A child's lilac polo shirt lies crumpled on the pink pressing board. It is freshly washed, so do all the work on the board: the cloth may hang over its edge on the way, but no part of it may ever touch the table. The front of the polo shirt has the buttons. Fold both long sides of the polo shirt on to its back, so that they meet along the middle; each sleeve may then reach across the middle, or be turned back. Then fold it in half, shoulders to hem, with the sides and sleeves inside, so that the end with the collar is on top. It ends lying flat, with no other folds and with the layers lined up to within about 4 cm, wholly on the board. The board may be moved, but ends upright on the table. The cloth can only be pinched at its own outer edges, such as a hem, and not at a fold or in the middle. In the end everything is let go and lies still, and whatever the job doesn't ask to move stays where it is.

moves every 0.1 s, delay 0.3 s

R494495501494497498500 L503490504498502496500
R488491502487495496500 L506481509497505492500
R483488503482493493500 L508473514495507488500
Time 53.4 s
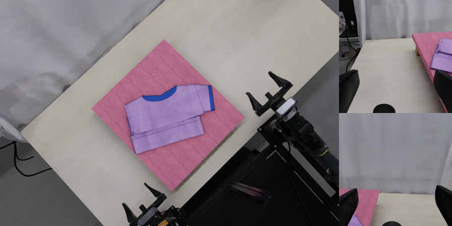C582 R577793320432486572573491567100 L466816221434526571574504567100

R480488502481493492500 L509470516495507487500
R478490502480493491500 L509471518495507486500
R477491501480493490500 L509473520495507485500
R475493499480492490500 L509475523495507485500
R474494498480492490500 L510476525495507485500
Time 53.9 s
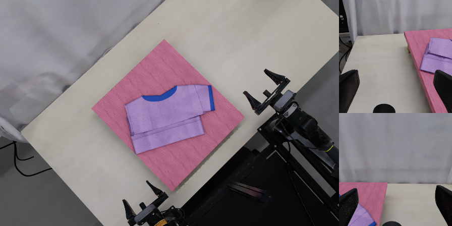C582 R571788321426507567567499574100 L468806225444539573579500561100

R472495497481492490500 L510477527494508486500
R471496495481492489500 L511477529494508486500
R469497493482491489500 L512478531494509486500
R468498491483490488500 L513479533494509487500
R466499489483490488500 L515481536494510487500
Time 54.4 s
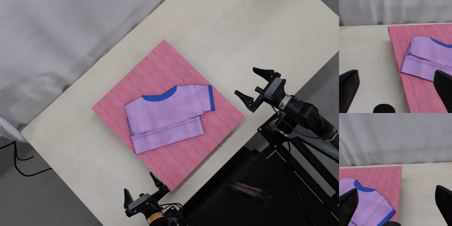C582 R561784320423534553560512579100 L472796235461554574584489553100

R465500487483490488500 L516482538493510488500
R467502486484491488500 L516485537493510488500
R471503486485492489500 L515489533493508489500
R478504489488494491500 L513493525495506491500
R483504490491495493500 L512495521496505493500
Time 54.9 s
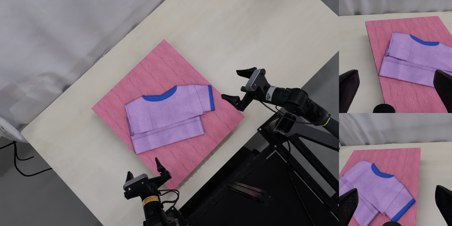C582 R547783315425557532551521583100 L477788250481566572588480542100

R485503491493496495500 L510497519497504494500
R486503492494497496500 L509496517498504494500
R488503493495497496500 L508496514499503495500
R490502494495498497500 L508497512499503496500
R491501495496498497500 L507497511499503497500
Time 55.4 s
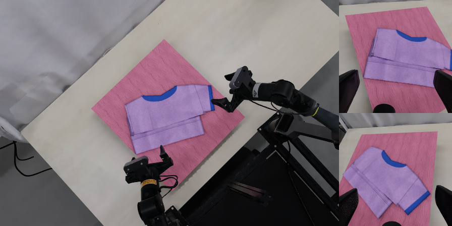C582 R540785312429568519548526584100 L480787259492573568589475537100

R491501495496498498500 L506497511499502497500
R492501496496498498500 L506497511499502496500
R492502496496498498500 L506497510499502496500
R494502497498498498500 L505498507500502497500
R496501498 L504499504
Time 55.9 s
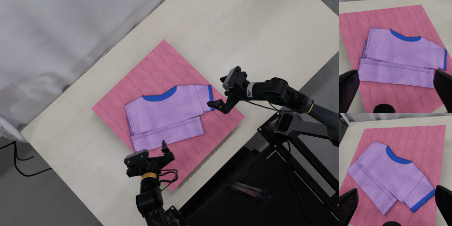C582 R537785310431571513546529584100 L482786262496574567590473535100

R497501499 L503499503
R498501500 L502499503
R498501500 L502499502
R498501500 L502499502
L502499502
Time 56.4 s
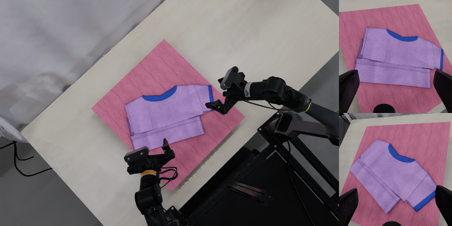C582 R536785309432572511546530584100 L483786264499574567589471534100

L501499502
hold
hold
hold
hold
R493512506503496498488 L497506507498505503493
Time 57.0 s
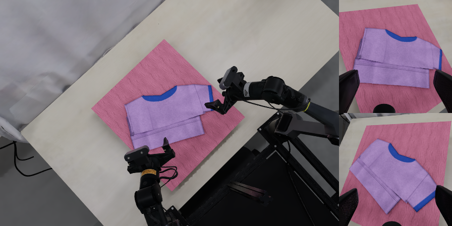C582 R535785309432573511546530584100 L483785264500574567589470534100

R486524512505491495488 L494512515497510505493
R483527513507489495494 L493514516496511506500
R482531516508489494487 L491515519496512506492
R481532518509488494487 L490516521497513506492
R484529517508489495493 L490514519497513505500
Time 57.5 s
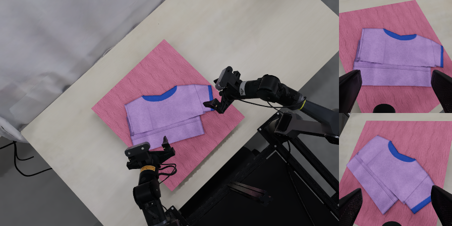C582 R532791310435576508539525588089 L483789268503576564593474526093

R483530517508489495487 L490515520498514505493
R482531518508488495487 L489516521498514505493
R484528517508489496494 L491515518498513505500
R482528518508489496487 L491516519498514505492
R480528519509488496487 L490516520499515505492
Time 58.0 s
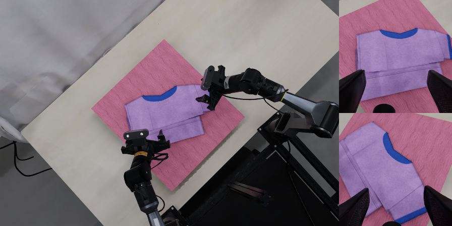C582 R524804316441581504525513596064 L479795277510580560598482508080

R482524518509490496493 L491514518499513504500
R483527519509488495487 L490516519499514504492
R482529519510487494487 L489518522500517505492
R487522516509489496494 L491514517500513504500
R491525513507493498500 L492514516501513504492
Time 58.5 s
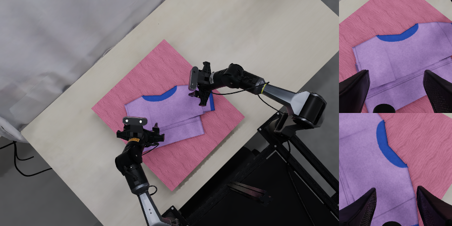C582 R517817322448585502508502600045 L476803285517582555598488487068

R492530511505496499500 L491513517501513504493
R492532510504497500500 L491513517501513504500
R496523506 L489517520502515505492
R499511503 L488520524502517506492
R500502502 L487523528504519507488
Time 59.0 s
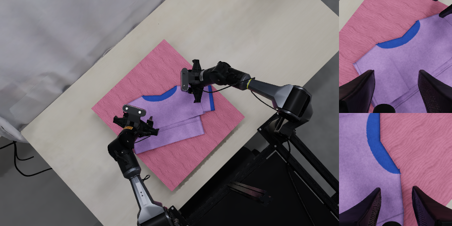C582 R512830326452588503496494600040 L473810294523583551594494467058

R501500502 L486525529504520507492
R501500502 L490516519503514505500
R501500502 L491515517503513504490
R501500502 L492515516504513504490
L492513515504512504495
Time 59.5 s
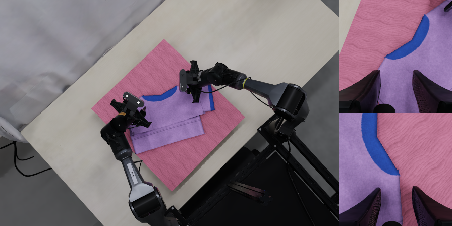C582 R512832327452588503495494600040 L468820306528583549583505444043

L494515510502510502500
L495514505500507501500
L496513503500506500500
L497511502500505500500
L497509501500504500500
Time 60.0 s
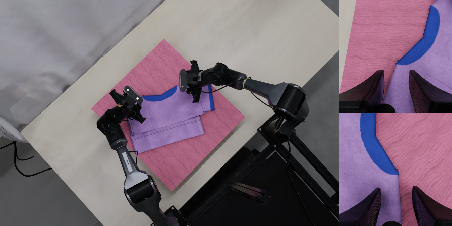C582 R512833327452587504496493600040 L466826312532582547573511432034

L497507500
L497506500499502500500
L497506500499503499500
L497506500
L498504499
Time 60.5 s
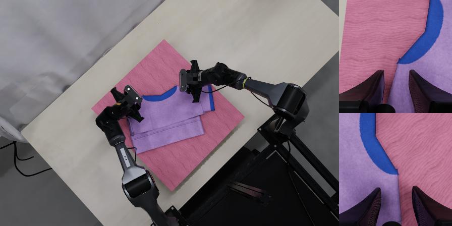C582 R512833327452587504496493600040 L465831313534582545568511428034

L498501498
L498499498
L498498498
L498498498
L498498498
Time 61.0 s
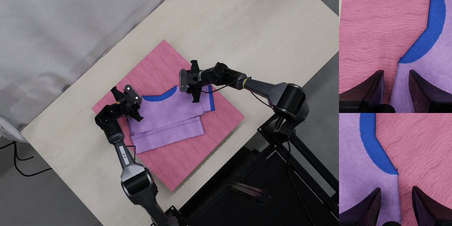C582 R512833327452587504496493600040 L465833314536583544566510426034

L499498498
L499499499
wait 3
R501506499 L500505499500501500500
R503511499 L499509498
R503514499 L499512497
R502510499 L499512497499501500500
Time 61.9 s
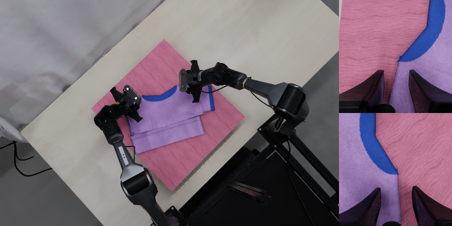C582 R512833327451587504496493600040 L464833313536582544567510426034

R501509500 L499513497
R501510500 L499512498499501500500
R502512499 L499513498
R502513499 L499514498
R502514499 L498515498499500499500
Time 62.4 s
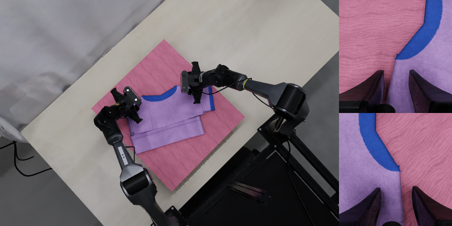C582 R513836327451587504496493600040 L465835312538582542565509424034

R501513499 L498513499
R501510500 L498512499
R501509500 L499512499
R501508499500500498461 L499511499498500500466
R501507499500500498461 L499510499498500500466
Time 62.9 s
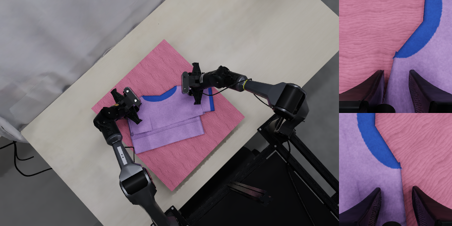C582 R514838326450586505496492600040 L465837312539582542564509424033

R501507499500500498476 L499509498499500501482
R501507499499500498489 L499507499499500501488
R500506499499500498489 L499507498499500500488
R500505498499500499489 L500506497498500500488
R501504498 L500506497
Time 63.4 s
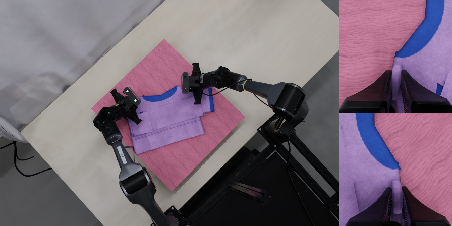C582 R514839327450587505496492600012 L464838312539581543565509424013

R501503498 L500506497
R502503499 L500505497
R502503499 L500505498
R501503498 L501505497
R501503498 L500505497
R501502498 L500505497
R501502499 L500505497
R503482495503496502490 L504486490504501501490
R504462492507493505490 L508465482510502503490
R506446490511491508490 L511448478515503504490
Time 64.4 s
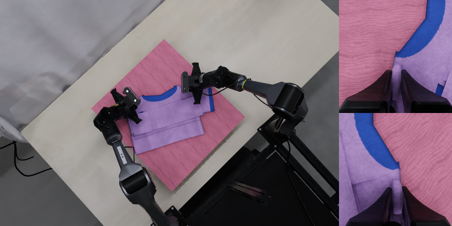C582 R514839327450587505497492600012 L464838312539581543565509424013

R503432491514490511490 L511432481519503505490
R502427492515489513490 L512422484522503505490
R503427491515489513490 L512420483522502505490
R504426490514489513490 L514423481521501505490
R504424489514489513490 L515424479520501504490
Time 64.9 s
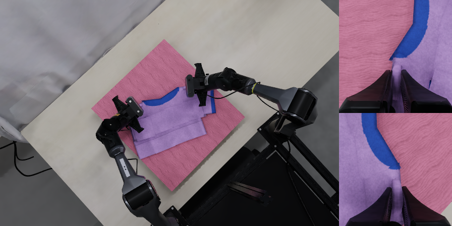C582 R516825323444583508487482598012 L468824303537577552561523424013

R507425487512488513490 L517426477518499504490
R510426485511487512490 L519427475516498503490
R511428483511487512490 L521429474514497503490
R513428482510488512490 L523430472513497502490
R514428483509488512490 L524431471513496501490
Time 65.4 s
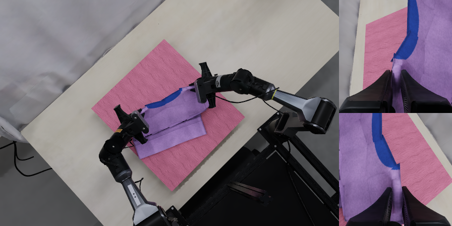C582 R519801317434574508474467591011 L473799293533566568557543430013

R515427483509488512490 L525432469512497501490
R516428481509488512490 L526433467512497501490
R518429479509488512490 L527435466511498501490
R520432477510490513490 L529436464510496502490
R523434474511491513490 L531437462510495502490
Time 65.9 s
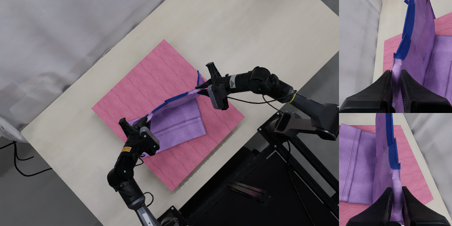C582 R523778310425567501462456581011 L481775282527556579558555441013

R525437472512493514490 L534439459509493503490
R527440469512495514490 L537442457508493503490
R529443468512496514490 L537444455507492502490
R530443469511497514490 L536446454507491502490
R528448473510498513490 L531450457507492501490
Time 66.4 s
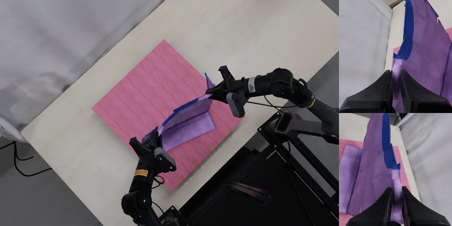C582 R530757300418557498457441569011 L492756268518550585560563450013

R526453477508499512490 L525455461507492500490
R520465488505501510490 L513467473506493499490
R515475496503502508490 L502477482505495498490
R511481501501502507490 L497483488504496497490
R509482501500501507490 L500484490504499497490
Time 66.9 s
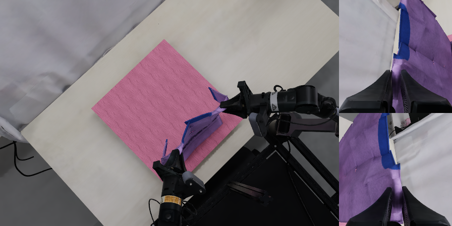C582 R538743288413549499460429558011 L506742255509548587559568457012

R509482500500501507490 L500484490505499497490
R509482499501501507490 L500484491505500497490
R507484499500501506490 L500487492504500498490
R504488501500501504490 L500490494503500499490
R501493501 L501495497
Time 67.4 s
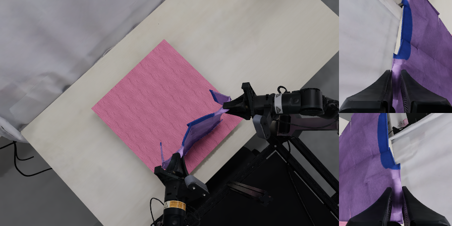C582 R539741288412547501462428558011 L505740254506547588561568459012

R500497501
hold
hold
hold
hold
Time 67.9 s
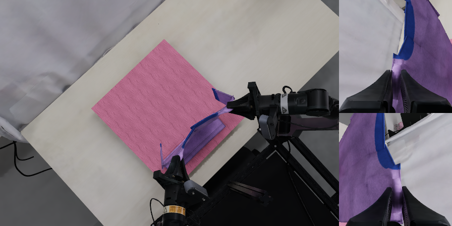C582 R540738289410544502465426558011 L505737253507544589562568461012

hold
hold
hold
hold
hold
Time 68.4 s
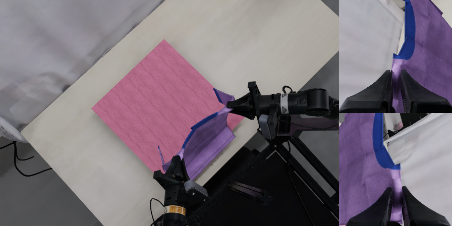C582 R540738289410544502465427558011 L505737253507544589562568461012

hold
hold
hold
hold
hold
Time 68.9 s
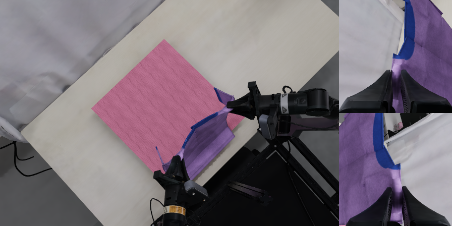C582 R540738289410544502465426558011 L505737253507544589562568461012

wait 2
R491506508499500499490 L490506510
R482511517498501498490 L480511520500501500490
R476514520497500497490 L478514525
R472520522496500496490 L479516529501505500490
R469524524495500495490 L477519532500504499490
R470524524495500495490 L474521533500503499490
R471527524495500495490 L473524532499503498490
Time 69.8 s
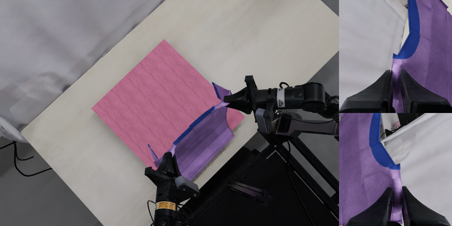C582 R536740295410544502466428560011 L498740257507544590562569462012

R472530524494499494490 L473527531499502498490
R473531523494499494490 L474528529498502497490
R474533522494499494490 L475529527498501497490
R475534522493499494490 L474530527498501497490
R476535522493499494490 L475531526498501497490
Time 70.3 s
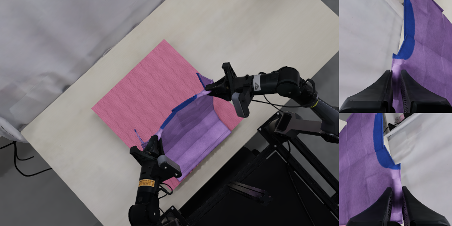C582 R524749305413550499461434565011 L487750270511546588562566457012

R476535522493499494490 L475532526498501497490
R476536522494499494490 L475533525498501497490
R476536521494499494490 L475532525498500497490
R477536521495500495490 L476533525498499496490
R477535522496501496490 L476533525498499496490
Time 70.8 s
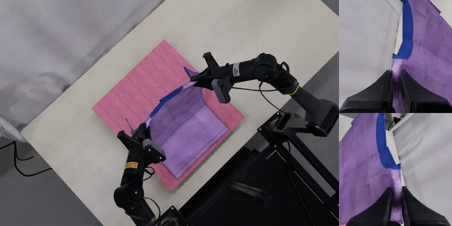C582 R514762314417556495457443569011 L478762280514550586563562453012

R478533522496501496490 L476533524498498496490
R478535522496501496490 L476534524497498497490
R478535522496501496490 L476534524497498497490
R478533521496501497490 L476534523497498497490
R478532522496502497490 L475531524498498497490
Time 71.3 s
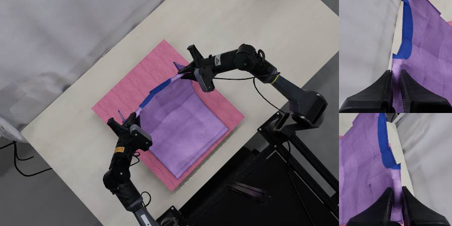C582 R505776324421561492454449573011 L469775290516553584566557451012

R478533522497502497490 L475529524499498498490
R478533521497501496490 L475528524499498498490
R479533521497501496490 L476529524498498498490
R479533521496501496490 L476529523498498497490
R480533521496501497490 L476529523498498497490
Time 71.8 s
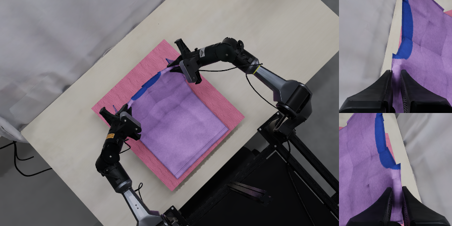C582 R496789333423564492454454576011 L460789299517557581569552449012

R480535520496502496490 L476530522498497498490
R480536520497502495490 L476531522497497499490
R480536519497503494490 L477531521497496499490
R482537519498503493490 L478533521495496499490
R483539518498504492490 L478535519494495500490
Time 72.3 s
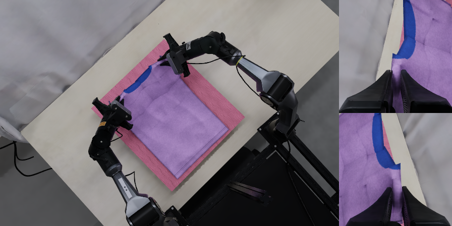C582 R487802343426567491454459579011 L451803309517560578572547448012

R485537515498504492490 L480533518494495500490
R490529508498502493490 L487524513495496500490
R492525505498502494490 L490520511496497500490
R492523502498501494490 L491518509497497500490
R493522502498501494490 L492518509497498499490
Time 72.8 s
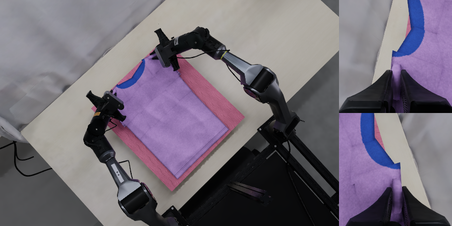C582 R481816353431572496456463582011 L443816316512566574575543449012

R495521500498500494490 L493518507497498499490
R496519499497500494490 L495515506497498499490
R497516498497500495490 L496512505
R498515497498500495490 L497510504498499500490
R499515497498500495490 L497509504
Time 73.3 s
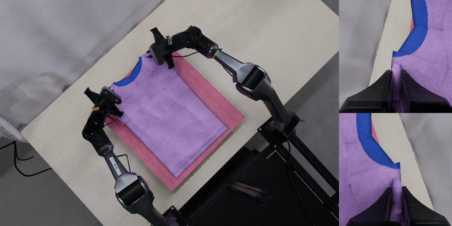C582 R477822356434575498457464583011 L439822319510569571576541450012

R499514497498500496490 L497509504498499500490
R498514497498500496490 L496509504
R499512496498499496490 L498507502
R501510494498499496490 L499505501
R502508493498499496490 L500503500
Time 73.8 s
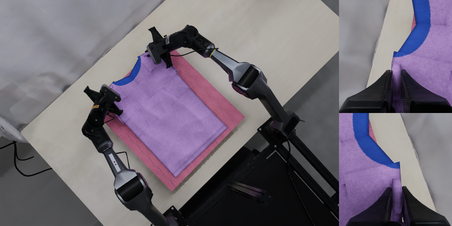C582 R476825358435576498458465584011 L438825321509571570576540450012

R502508493498499497490 L500503500
R502507493498499497490 L500503500
R502508493498499497490 L500503500
R502507494498499497490 L500502500
R501506496
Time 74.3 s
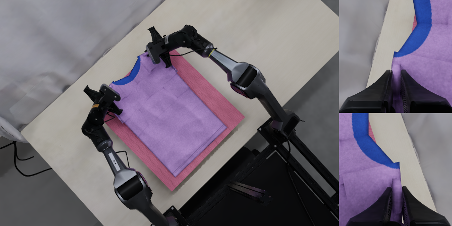C582 R476825358436577498457466584011 L438826321509571570577540450012

R501505498
R501503500
R500502500
R500502500
hold
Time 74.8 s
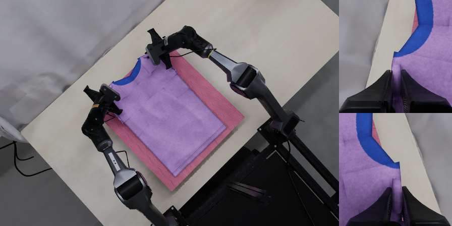C582 R476826356437578497456468584011 L438826322509571570577540450012

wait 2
R500507499 L501507499
R500512499 L501512499
R500514499 L501515498
R501513497 L501514498
R501515495 L502516497
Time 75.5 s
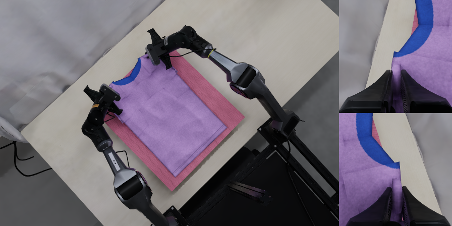C582 R476827357437578498456467584011 L438827322509571570577540450012

R502518495 L503519496
R502521495 L504522495497500498490
R502523494498499498490 L504524495496500498490
R502525494497499497490 L505527494496501497490
R503526493497499496490 L506527494496501497490
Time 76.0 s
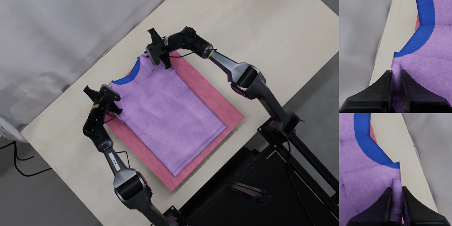C582 R475827357435576499458465583011 L437827323507569572576543452012

R504525493497499496490 L507526493495501497490
R504525493497498495490 L507526493495501497490
R504525493497498495490 L508526493494501496490
R504525493497498495490 L509525493494502496490
R504525493497498495490 L510525493494502496490
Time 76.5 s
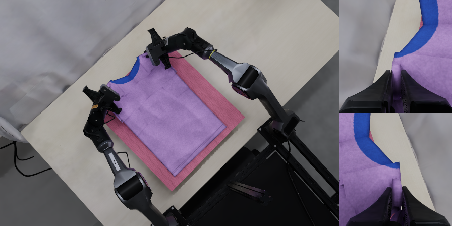C582 R474827358433575501459463583011 L435827323504567574576546454012

R504525494497499495490 L510525493494502496490
R505525494497499495490 L509523493495502496490
R505525494496499495490 L510523494495502496490
R505526494496498495490 L510523494495502496490
R505525494496498495490 L511522495495502496490
R505525495497499495490 L511522495495502496490
R505525495497499494490 L512522495495502495490
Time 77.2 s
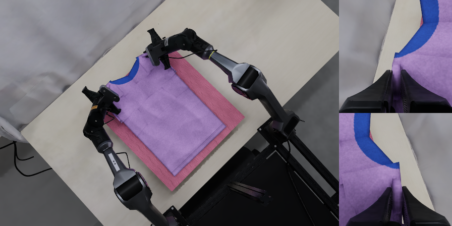C582 R474827357433574501459463583011 L435828322504567574576546454012

R505525495497499495490 L512521495495502495490
R505525495497499495490 L512521496495502495490
R506525496497499494490 L513521496495502496490
R506525495497499494490 L513521496495502495490
R512519501497499495490 L519516501495502495490
R518514506497499495490 L525510507495502495490
R523515510497499494490 L531511512495502496490
R528516514496499494490 L536512516495503496490
R523516510497499495490 L527514511496503497490
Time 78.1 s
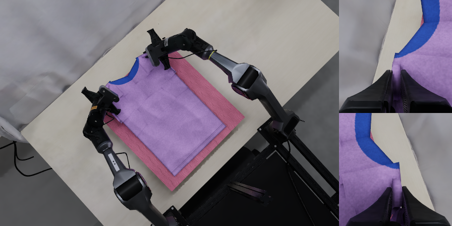C582 R474827357433574500459463583011 L435827323503568574577545455012

R519516507497498497490 L518518507496502497490
R513511506 L510516505
R507503506 L502509504
R501498504 L495500501
R496496501502501502490 L492493499502499502490
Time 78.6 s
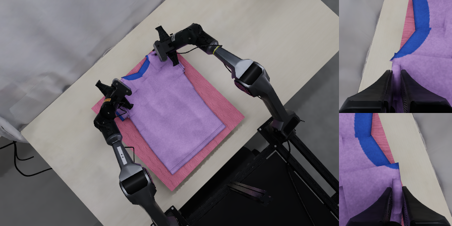C582 R484834361439579495455471584011 L448834328511572569577538448012

R493494499502501503490 L490491498503499503490
R491494498502501503490 L489492496503499503490
R490495498502501502490 L488492495503499503490
R490495497502501502490 L487492495502499503490
R491495499502501503490 L489492496502499502490
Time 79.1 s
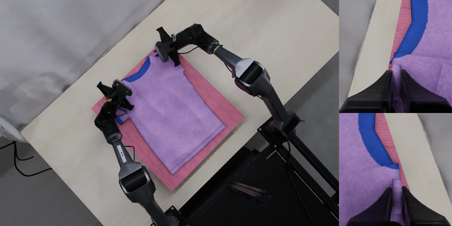C582 R484835361439579495455471584011 L448836327511573568577536448012

R494493502502501503490 L493492498502500502490
R495492504502501503490 L495492499502500502490
R496493504502501503490 L497492500502500502490
R496492504502501503490 L497492500
R496492504502501503490 L496492500
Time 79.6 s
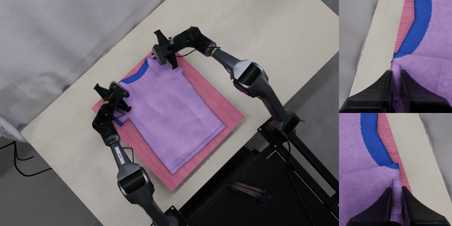C582 R482836358440579494454471584011 L445836326510572568578537449012

R497493503502501502490 L496493500
R497493502 L497493500
R498494501 L498494501
R499495501 L498495502
R500497501 L499496501
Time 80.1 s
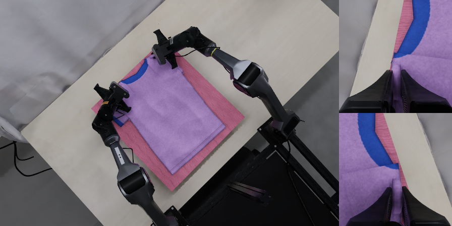C582 R481836359439579496455470584011 L445836325510572568577538449012

R500497500 L499498501
R500497500 L499498501
R500498500
hold
hold
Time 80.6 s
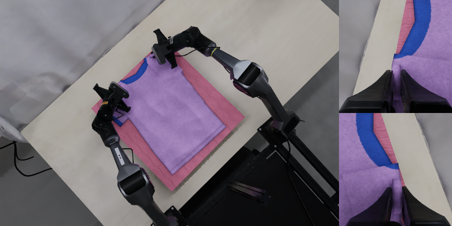C582 R481835359438579496455469584011 L445835325509572569577539449012

hold
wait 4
R500500500500500500520 L500500500500500500519
R500500500500500500520 L500500500500500500519
R500500500500500500514 L500500500500501500513
hold
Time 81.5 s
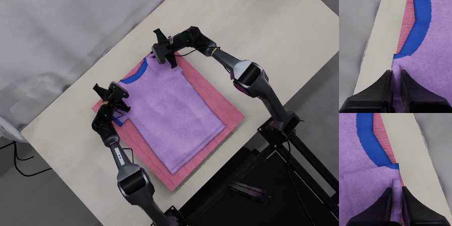C582 R481835360438578496456469584015 L444835325509572569577539449016

hold
L502502499
R513484498 L503486486
R525467495 L503471472
R526469492499507501500 L505472470500493498500
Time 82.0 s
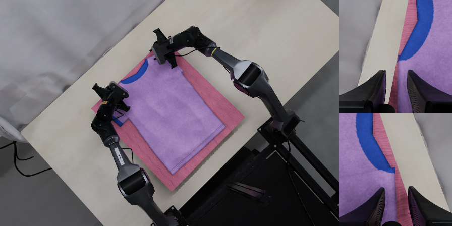C582 R481835360438578496456469584029 L444834326509571570577540450029

R523480492497514502500 L507481474501486496500
R519495491495519503500 L509493479501481494500
R516503490495521503500 L511500482501479493500
R515504487496522504500 L512500483502478492500
R515502485496522504500 L512499483502477493500
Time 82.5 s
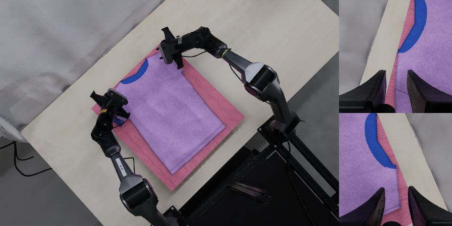C582 R490824357436577503467469589029 L445825316503570571583538459029

R515501485496522504500 L511499482502477493505
R516501487496522504500 L511499481502477494505
R516502487496522504505 L510500482502479495500
R516502487496522504505 L510500483502481495500
R515502488497520503500 L508500485502484496500
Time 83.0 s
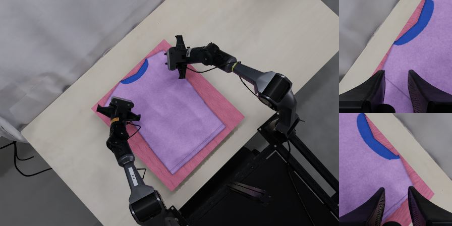C582 R496824350436574519498473596029 L450824308487570571595529488033

R515502489497519503500 L508500486502485496500
R514502490497517503500 L507499488502486497500
R513502490497517503500 L508499489502487497500
R513502489497517503500 L508499489503487497500
R513503489497517503500 L509499488503487497500
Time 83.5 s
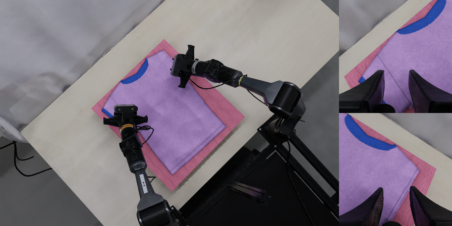C582 R503823345441573535527478594034 L453824302474571566596523512033

R515503488497518503500 L511499486503485496500
R518505488497520502500 L512500484502483495500
R519506489497522502505 L511502482501481494505
R519505490496523502505 L510503482501480494505
R518506492496523502500 L509504482501479494500
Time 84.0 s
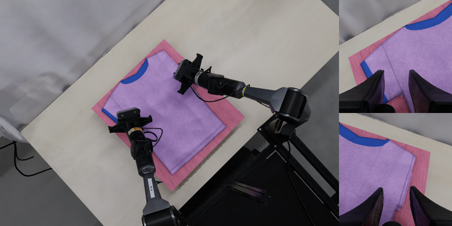C582 R507823339446571546551484584034 L456822297464569562592519533033

R517506493497523502500 L508504483501478495500
R515512495498517500500 L506509485500485497500
R513515498500510499500 L505513488500491499500
R511518499500505497500 L504514491500496500500
R510518500501503497500 L503513493
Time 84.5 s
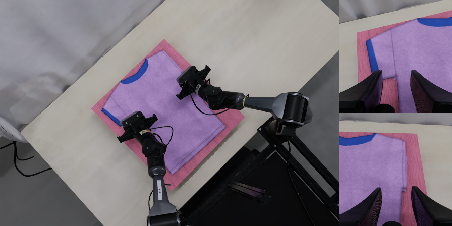C582 R512823334457571556574492566038 L460823291453571552580510559038

R508517499501502497500 L503512494
R507517499501502497500 L503512495
R506516499501501497500 L505512496499500500500
R506517499501501496500 L505513496
R505515500501501496500 L505512497
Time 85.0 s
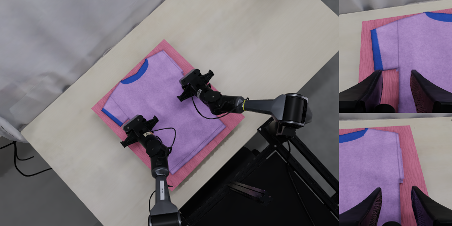C582 R514826333459570558578493563038 L460826288450571550577509563038

R504513500501501496500 L504510498
R504510501501500497500 L504508499
R504509501501500497500 L504507500
R504509501501500496500 L504507500
R503508501500500496500 L504507500
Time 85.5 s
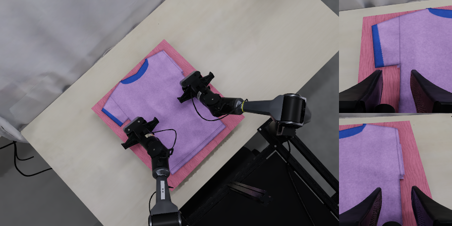C582 R515829332460570559578493562038 L460828287450571550576509564038

R503507501500500497500 L503506499
R503505501 L502503499
R502503501
R502502501
hold
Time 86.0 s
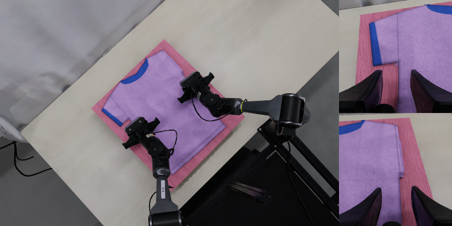C582 R515830332461571559578492562038 L461830287451571550577510563038

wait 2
R500507500501500500500 L501508501
R500513500 L502514502
R500516499502500501500 L503517502
R499511499 L502511501
R497508498 L502508501
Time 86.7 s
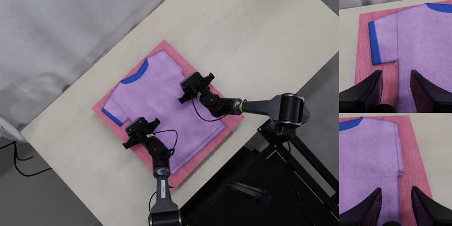C582 R516833333463571559578490562038 L462832287451571550577510563038

R496507498 L501507502
R496508498 L501509501499499500500
R497508497500499502500 L501509501
R497508497 L501509501
R497508497 L501508501
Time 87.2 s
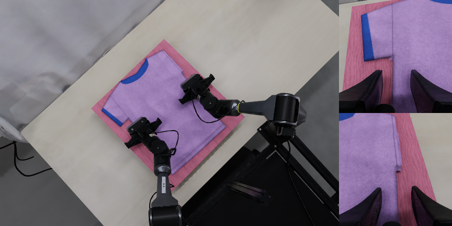C582 R517837333463570561578488561038 L463836288451572550578509562038

R497507498 L500505500
R498506497 L500505499
R498506496 L500504499
R498506496499499500462 L500504499499500500462
R498506496499499500462 L500504499499500500462
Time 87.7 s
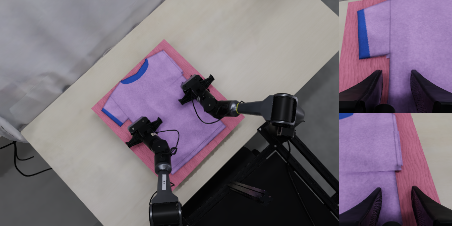C582 R516838333461568562578489561038 L463838289451571550578509563038

R500505498499499500477 L498505497499499500477
R499504498499499500489 L500503498499500500489
R499504497499499500489 L500503498499499500489
R499504497499500500489 L500503498499500500489
R500503498 L500503499
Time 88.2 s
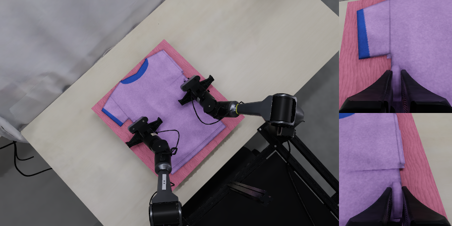C582 R516839333461568562578489561012 L463838289451571550578509562012

R500503499 L500503499
R500503499 L500502499
R500503499 L500502499
R500503499 L500502499
R500503499 L500502499
R500503499 L500502499
R500503499
R500503499
R500503499
R500503499
R497485497502500496490
R494466494505500492490
R490452491508499489490
R487441489510499489490
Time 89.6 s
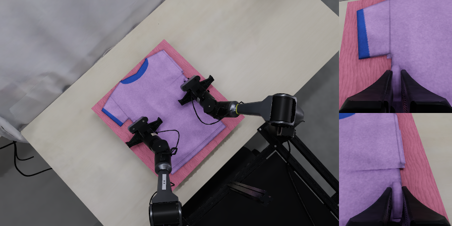C582 R516839333461568562578489561011 L463838289451571550578509562012

R483436486509498492490
R482437484507499493490
R480443482505501496490
R478451480503502497490
R474469476498502503490
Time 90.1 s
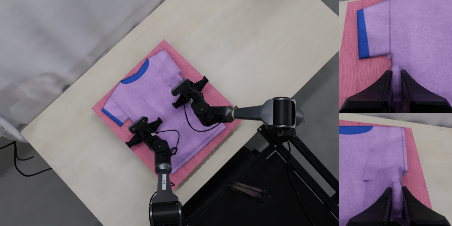C582 R509821327470567568574471561011 L463838289451571550578509562012

R473483475493502508490
R479491480493502509490
R483503484498502503490
R485511487502502498490
R487514489504501496490
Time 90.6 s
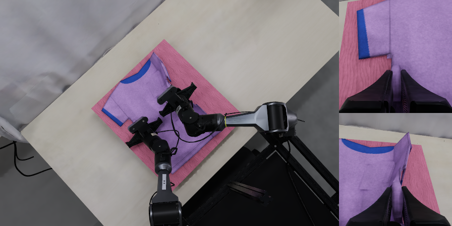C582 R497812317468568566574475562011 L463838289451571550578509562012

R495512496505502496490
R500507502505502498490
R503502505505502499490
R504500505504502500490
R504500505503502500490
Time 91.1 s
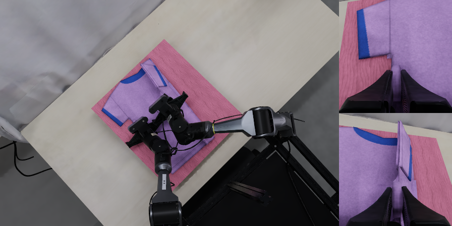C582 R492822313471568568572469562011 L463838289451571550578509562012

R503499504503502500490
R502499504
R502499503503501500490
R503502503
R503502503
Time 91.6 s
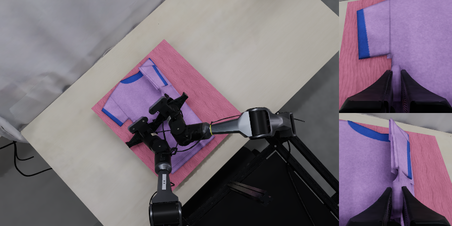C582 R493825314473566570572466560011 L463838289451571550578509562012

R502502503
R503501503
R503501503
R503501503
R503501503
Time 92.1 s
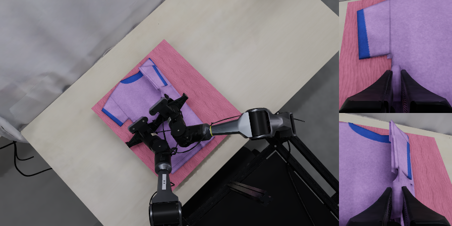C582 R493825313472565571573466559011 L463838289451571550578510562012

R503501503
R502501503
R502502503
R502501503501500498520
R502501502501500498520
R507490495500499499514
R512477487498497499500
R514471484497496500500
R523463490494496500500 L503487501498499502490
R531461496492495500500 L505473503495499505490
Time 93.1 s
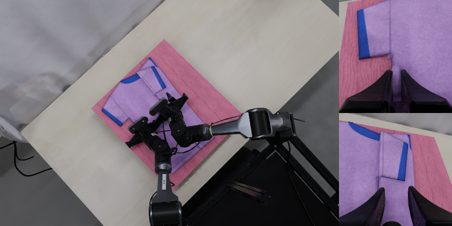C582 R494825313473565571571464560029 L463838289451571550578510562012

R533466500492495499500 L506466504494500506490
R534469506491496500500 L506456508496500508490
R535470509491496500500 L506447511498501509490
R533472508491496501500 L506445512499500509490
R533472508491494503500 L509443513500500507490
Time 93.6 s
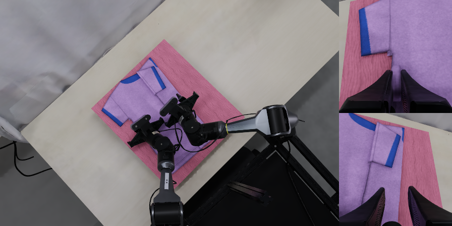C582 R506816311473573563565466568029 L465835288447574542577520561012

R535472508491493504500 L511443514501500506490
R532472508492493505500 L511447514501500505490
R533471508493493506506 L515451516502500504490
R534471508494493507506 L518456518502500504490
R532473507495494507500 L519461518502500503490
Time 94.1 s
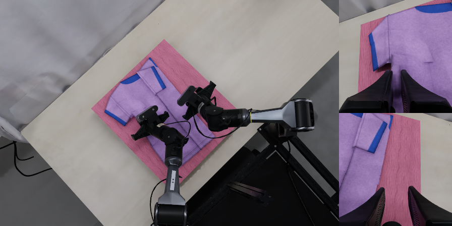C582 R521808316471580552560473575029 L470820293441571538575531559012

R532472507497495508500 L523469521504499500490
R533472507498495509500 L526477523507499497490
R532472507499496509500 L526481523508499495490
R532472508501496510505 L523493520505499499490
R531472507503497510505 L518500517503499502490
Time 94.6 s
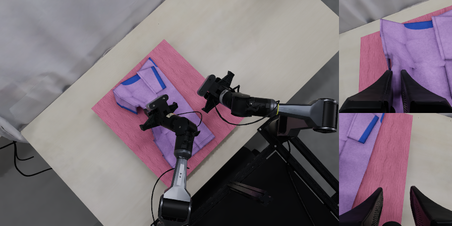C582 R536801320464582544556481581035 L479812301439570537575534558012

R529473507503497510500 L514504514501499504490
R520477504503498509500 L508497511503499504490
R509482500502498507500 L503494508504498504490
R502486498501498506500 L501493506504498504490
R499487498501499505500 L500493506504499504490
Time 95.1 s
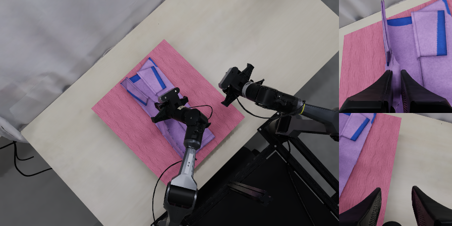C582 R549795324457578545555484582039 L487821306439571535575537555012

R499487498501499505500 L500492506505499503490
R499487497501499505500 L500490506505499503490
R499487498501499505500 L499490505505499502490
R499488498501499505500 L499491504504499502490
R499491499501499504500 L499491504504499502490
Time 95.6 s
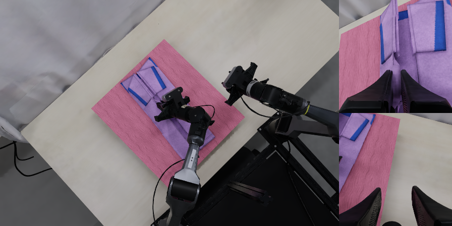C582 R550795324456578544555484582039 L488825307436569533573541555012

R499494500 L500493504503499502490
R499497500 L500491503504499501490
L500489503504499500490
L500489503504499499490
L500489503504499499490
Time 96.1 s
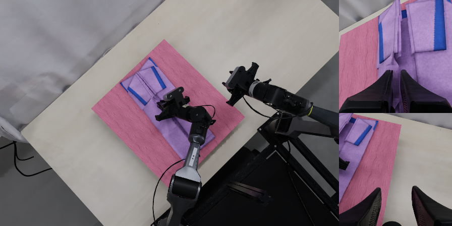C582 R549792324452576545555486583039 L488827308434567533572544554012

L500489503504499499490
L500489503504499499490
L500490502504499499490
L500490502504499500490
L500491502503499500490
L500492502
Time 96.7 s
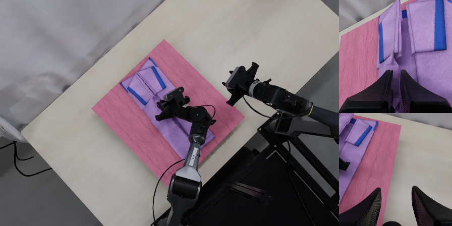C582 R549792324452576545555486583039 L488827308434567533571544555012

L500493502
L500494501
L500496500
L500497500
hold
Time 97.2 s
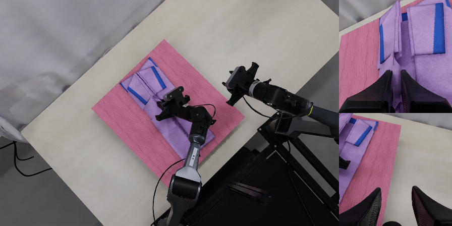C582 R549792324452575545555486583039 L488826308434567534571542557012

hold
hold
hold
hold
hold
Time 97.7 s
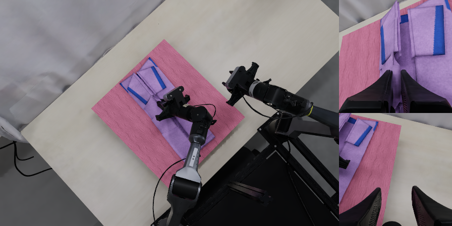C582 R549792324452575545555486583039 L488825308433566534571542557012

hold
R500498501500500499500 L500500500500501500519
R500497501501500498500 L500501500501501499519
R500498501 L506489493501503498513
R502501500 L513479487501506496500
R502503500499501497500 L516475486501507496500
R502504500 L508479478498508493500
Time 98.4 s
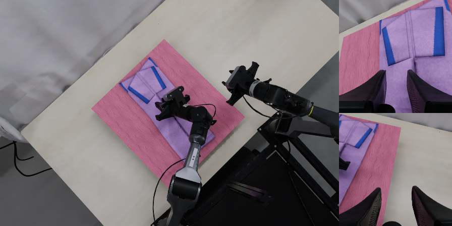C582 R549790324451574546555485582039 L488823308434566535571541557029

R502504500 L498486470495508490500
R501504500 L493492468493508490500
R486508502499496498500 L489494469494507490500
R472513503498492498500 L486495468494507490500
R462514503497488499500 L485495468495507489500
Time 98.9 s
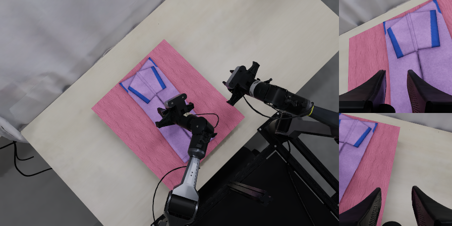C582 R550790324453575545555485582039 L490812298443572540580536549029

R457514503498486501500 L485494467497508489500
R456512504498486502500 L486493467498508489500
R457510504499486502500 L487494469499509490500
R457510505499487502500 L486493469501508491500
R457510504500487502500 L486493468502507492500
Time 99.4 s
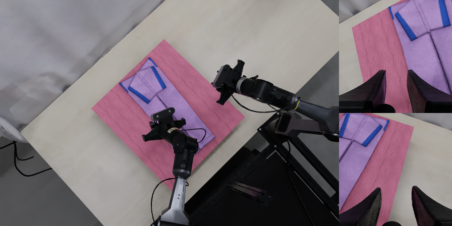C582 R536797325450579536542486590039 L483806283457581540588528539029

R458509505500487502500 L487493469503507493500
R458509505500487502500 L487492470504506494506
R457509506500487503500 L486492470505505495506
R459509505500488503500 L486492471506504496500
R459509505500488503496 L486491471506503498500
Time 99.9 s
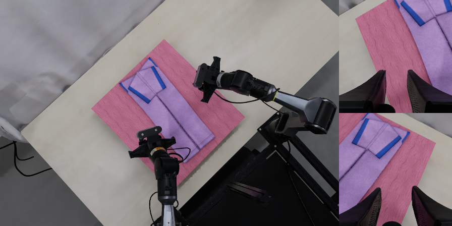C582 R519803327445580524524488596039 L476801269469584545593518531032

R458509506500488503500 L485490471507502499500
R459509506501488503500 L485490472507501500500
R459509506501488504500 L485490472508500502505
R458509507501488504500 L484490471508499504505
R459508506500488504500 L484490472507499505500
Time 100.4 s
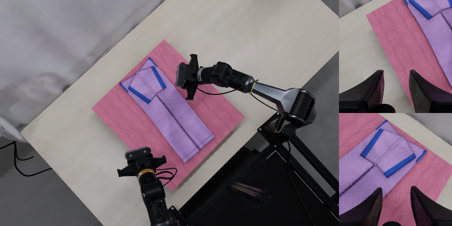C582 R502809328441580513506489599036 L468796255471580552594515529034

R460508506500488504500 L490494484505499503500
R461509505500488504500 L496498495504500501500
R462510505500488504500 L500501502
R462510505500488505500 L500502503
R461510505500488506500 L499501504
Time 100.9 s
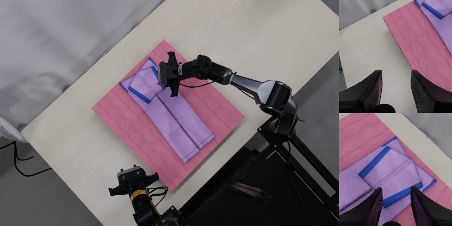C582 R484815330436577502489488599036 L463792244466575557593518531039

R463509504501489507500 L499501504
R462510504501489508494 L499501503
R463510504501490509494 L500502502
R467508504501490508500
R477505503500493506500
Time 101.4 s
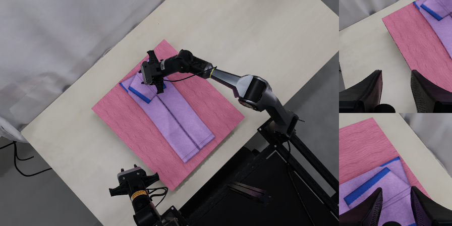C582 R467821332431572492474485595033 L463792245467574559593517532039

R486507502499494504500
R491508502499495503500
R493509503499495503500
R495508503499496502500
R496506502499497502500
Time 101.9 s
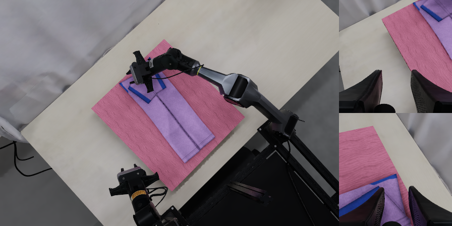C582 R457827332428568485465483592031 L463792245467574559593517532039

R497504502499498502500
R496502501499498502500
R497502502499498502500
R497502502499497502500
R498500502499498502500
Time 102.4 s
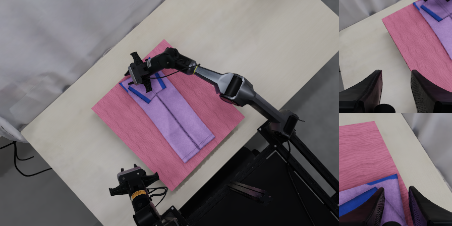C582 R455832333428567482461483591031 L463792245467574559593517532039

R499498502
R500496502
R500494502
R500494502
R501495501
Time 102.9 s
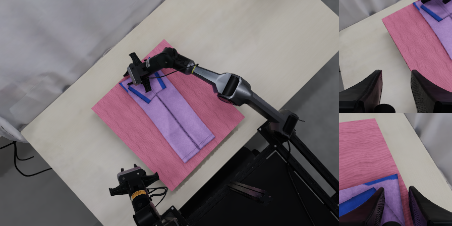C582 R454834333428567480460483590031 L463792245467574559593517532039

R501496501
R501497501
R500497501
R500497500
R500497500
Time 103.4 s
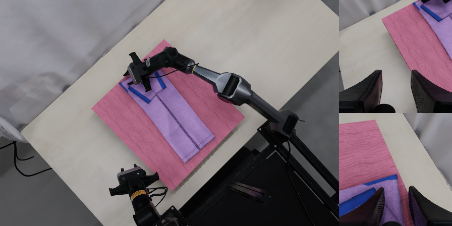C582 R454834333428566479459483590031 L463792245467574559593517532039

R500497500
R500497500
hold
hold
hold
hold
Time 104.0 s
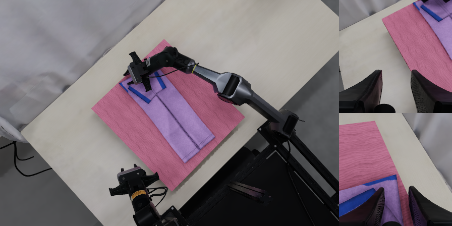C582 R454833333427566480460483590031 L463792245467574559593517532039

hold
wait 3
R500508499499499500500
R499513499
R499516499499498500500
R499514501
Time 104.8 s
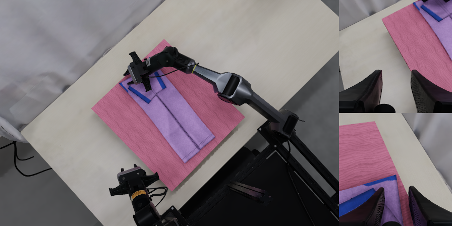C582 R455833333427566479459483590031 L463792245467574559593517532039

R499515501
R499517501
R499517501499500499500
R498517501
R499518501498500499500
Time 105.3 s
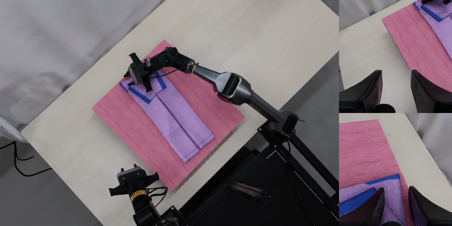C582 R455836332427565477458484589031 L463792245467574559593517532039

R499519501
R500519501
R501519501
R501519501500499498469
R501519501500499497469
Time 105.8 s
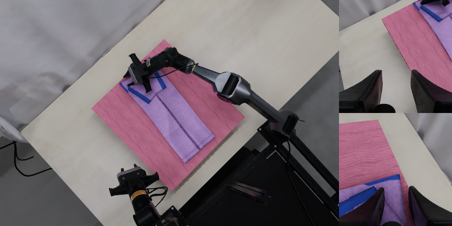C582 R454837332426563476458485589031 L463792245467574559593517532039

R502518501500499497485
R502517500499500497489
R503516499499499497489
R503515500499499497489
R502514499
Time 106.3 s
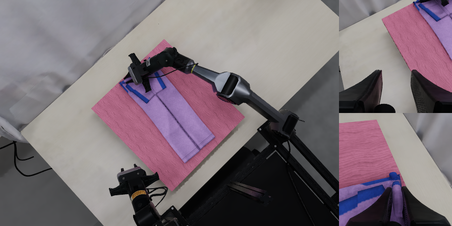C582 R453837332426563476458484589012 L463792245467574559593517532039

R502513499
R502513499
R503513499
R503512499
R503513499
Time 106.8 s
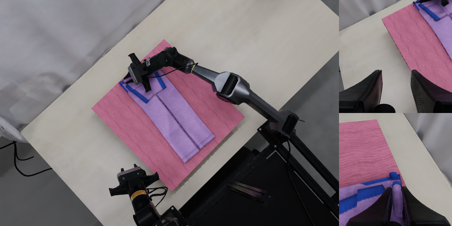C582 R453837333426563476458484589012 L463792245467574559593517532039

R503513499
R502512499
R507493493500499500490
R512475488499499502490
R516460482500498504490
R516443479502497507490
R513429479504498511490
R511418479505499515490
R512417477506500516490
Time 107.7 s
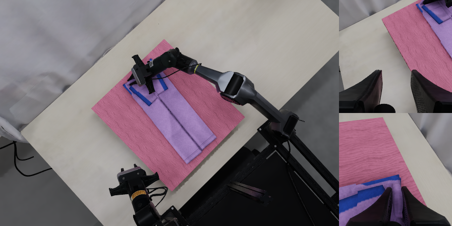C582 R459835329428564474456487589011 L463792245467574559593517532039

R514420473506500515490
R518425470507499514490
R520428468508499514490
R523431467509500515490
R525433466509500515490
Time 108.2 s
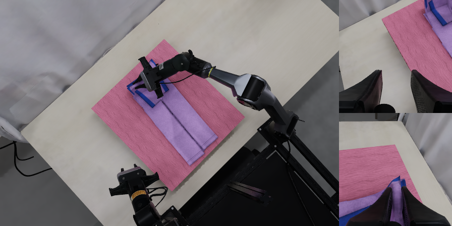C582 R466812320421557476456476587011 L463792245467574559593517532039

R525442465510501514490
R525451466510502512490
R522460471509503511490
R523467471511504510490
R525473470514505510490
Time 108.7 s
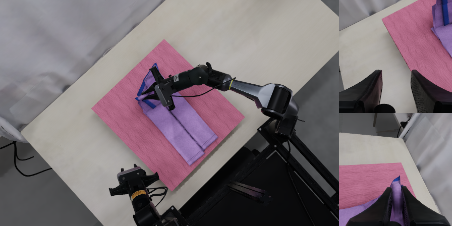C582 R477796306416550481458461582011 L463792245467574559593517532039

R524475473514505510490
R524478473515505513490
R525481472516506515490
R519481481513505514490
R518484481513503516490
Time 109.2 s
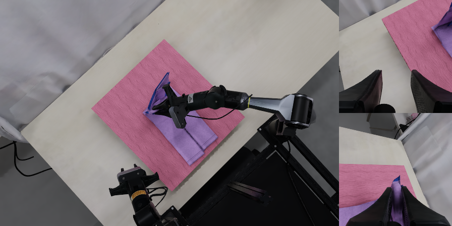C582 R487795293412547491463445575011 L463792245467574559593517532039

R520488479513501518490
R516486483509500518490
R516488478507496519490
R517490475505495520490
R517490477504496519490
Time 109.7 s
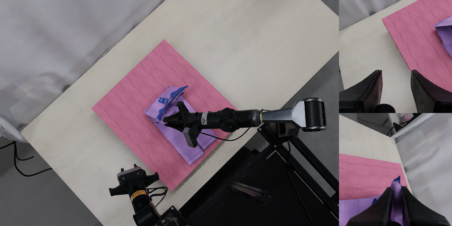C582 R495801283408538502471426561011 L463792245467574559593517532039

R517493476502495517490
R518497475501494515490
R516499477499495512490
R516504476498494510490
R516507475497494508490
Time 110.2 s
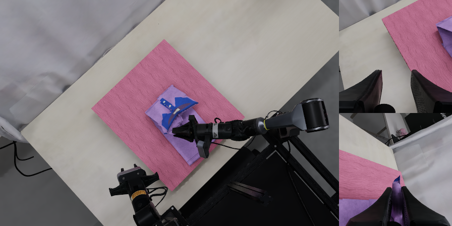C582 R503807275403524498478418553011 L463792245467574559593517532039

R514506477497494507490
R515507476496494505490
R514507477496493504490
R513507478496493503490
R508499484496495504490
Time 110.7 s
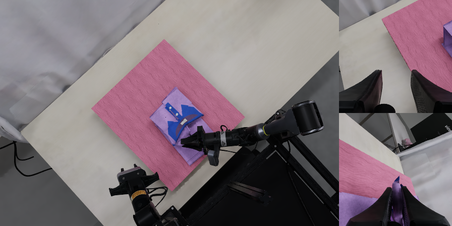C582 R511818266403523490475417550011 L463792245467574559593517532039

R506496485496496504490
R506494486497496504490
R506495487497495503490
R505494488497496503490
R503493489497497504490
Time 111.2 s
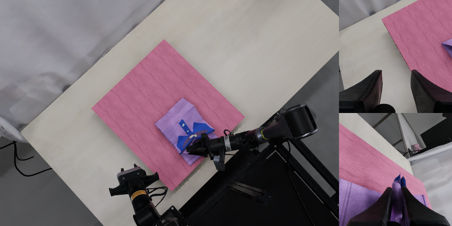C582 R516825259405526482469418548011 L463792245467574559593517532039

R502492491497497504490
R501491492497498504490
R501491492497498504490
R501491492497498504490
R500490493497498504490
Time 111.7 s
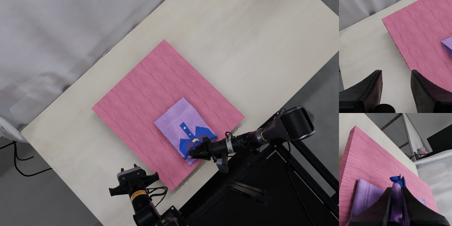C582 R519828256407528478465418545011 L463792245467574559593517532039

R499488495497499504490
R498486496496500505490
R498486497496500505490
R498486497496500505490
R497486498496500505490
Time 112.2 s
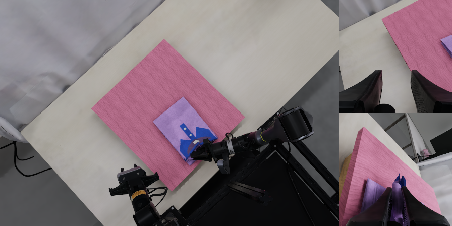C582 R520830255407529476463418544011 L463792245467574559593517532039

R497487498497500504490
R498490498498500503490
R498492498
R498494499
R498495500
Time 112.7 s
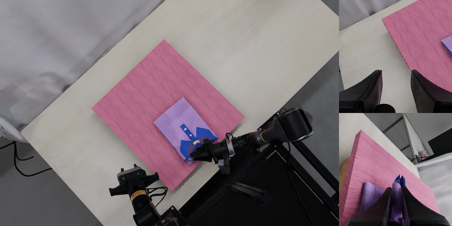C582 R520828254407526475465418546011 L463792245467574559593517532039

R499497500
R499498500
hold
hold
hold
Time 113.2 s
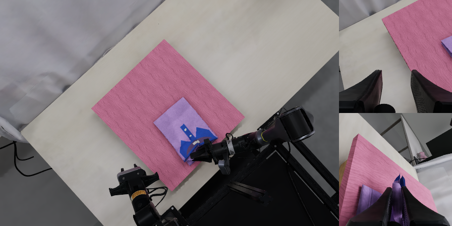C582 R519827254406525475466418546011 L463792245467574559593517532039

hold
hold
hold
hold
R500501500500500500520
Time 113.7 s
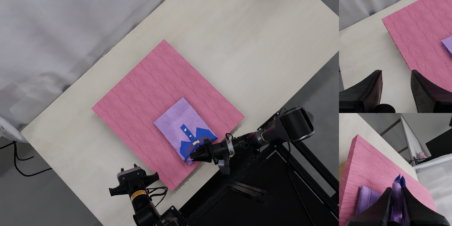C582 R519826254406524475466418547011 L463792245467574559593517532039

R500501500500500500520
R500501500500500500514
hold
hold
hold
R519489505
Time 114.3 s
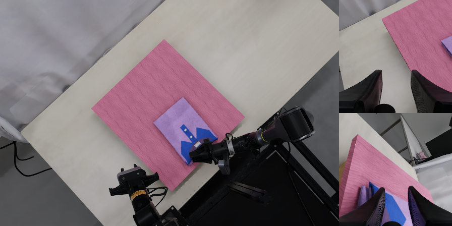C582 R519826254406524475466418547029 L463792245467574559593517532039

R537477509
R549469513
R552469516502500497500
R547474515502500496500
R542479513502500496500
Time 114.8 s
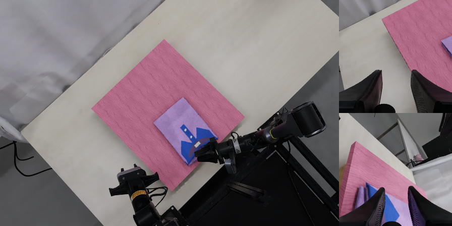C582 R528817255406520474469418548029 L463792245467574559593517532039

R527492508503500496500
R514502504503500496500
R506506501502499497500
R503505499501499498500
R502504499
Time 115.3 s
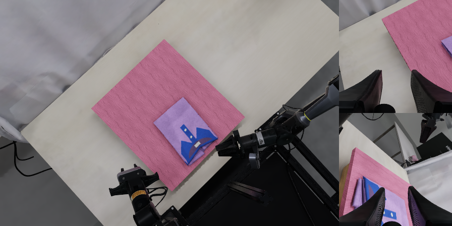C582 R542807260406522475469418548029 L463792245467574559593517532039

R502504499
R502504499
R502503499
R501502500
hold
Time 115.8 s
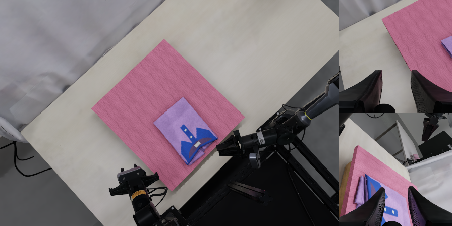C582 R542807260406523474467418547029 L463792245467574559593517532039

hold
hold
hold
hold
hold
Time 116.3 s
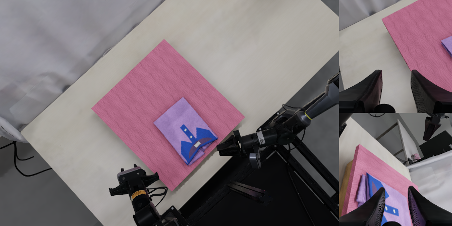C582 R543808260406523475467418547029 L463792245467574559593517532039

hold
hold
hold
hold
hold
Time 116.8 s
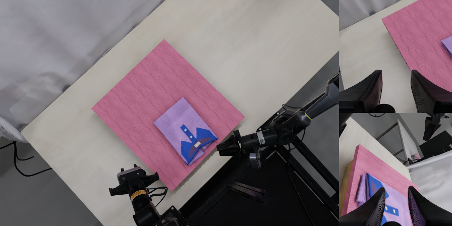C582 R543808260406523475467418547029 L463792245467574559593517532039

hold
hold
hold
hold
hold
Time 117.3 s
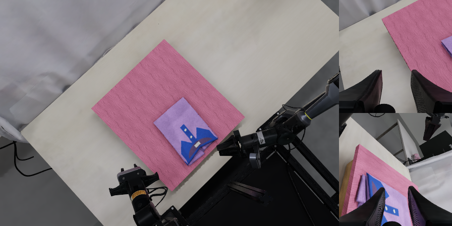C582 R543808260406523475467418547029 L463792245467574559593517532039

done
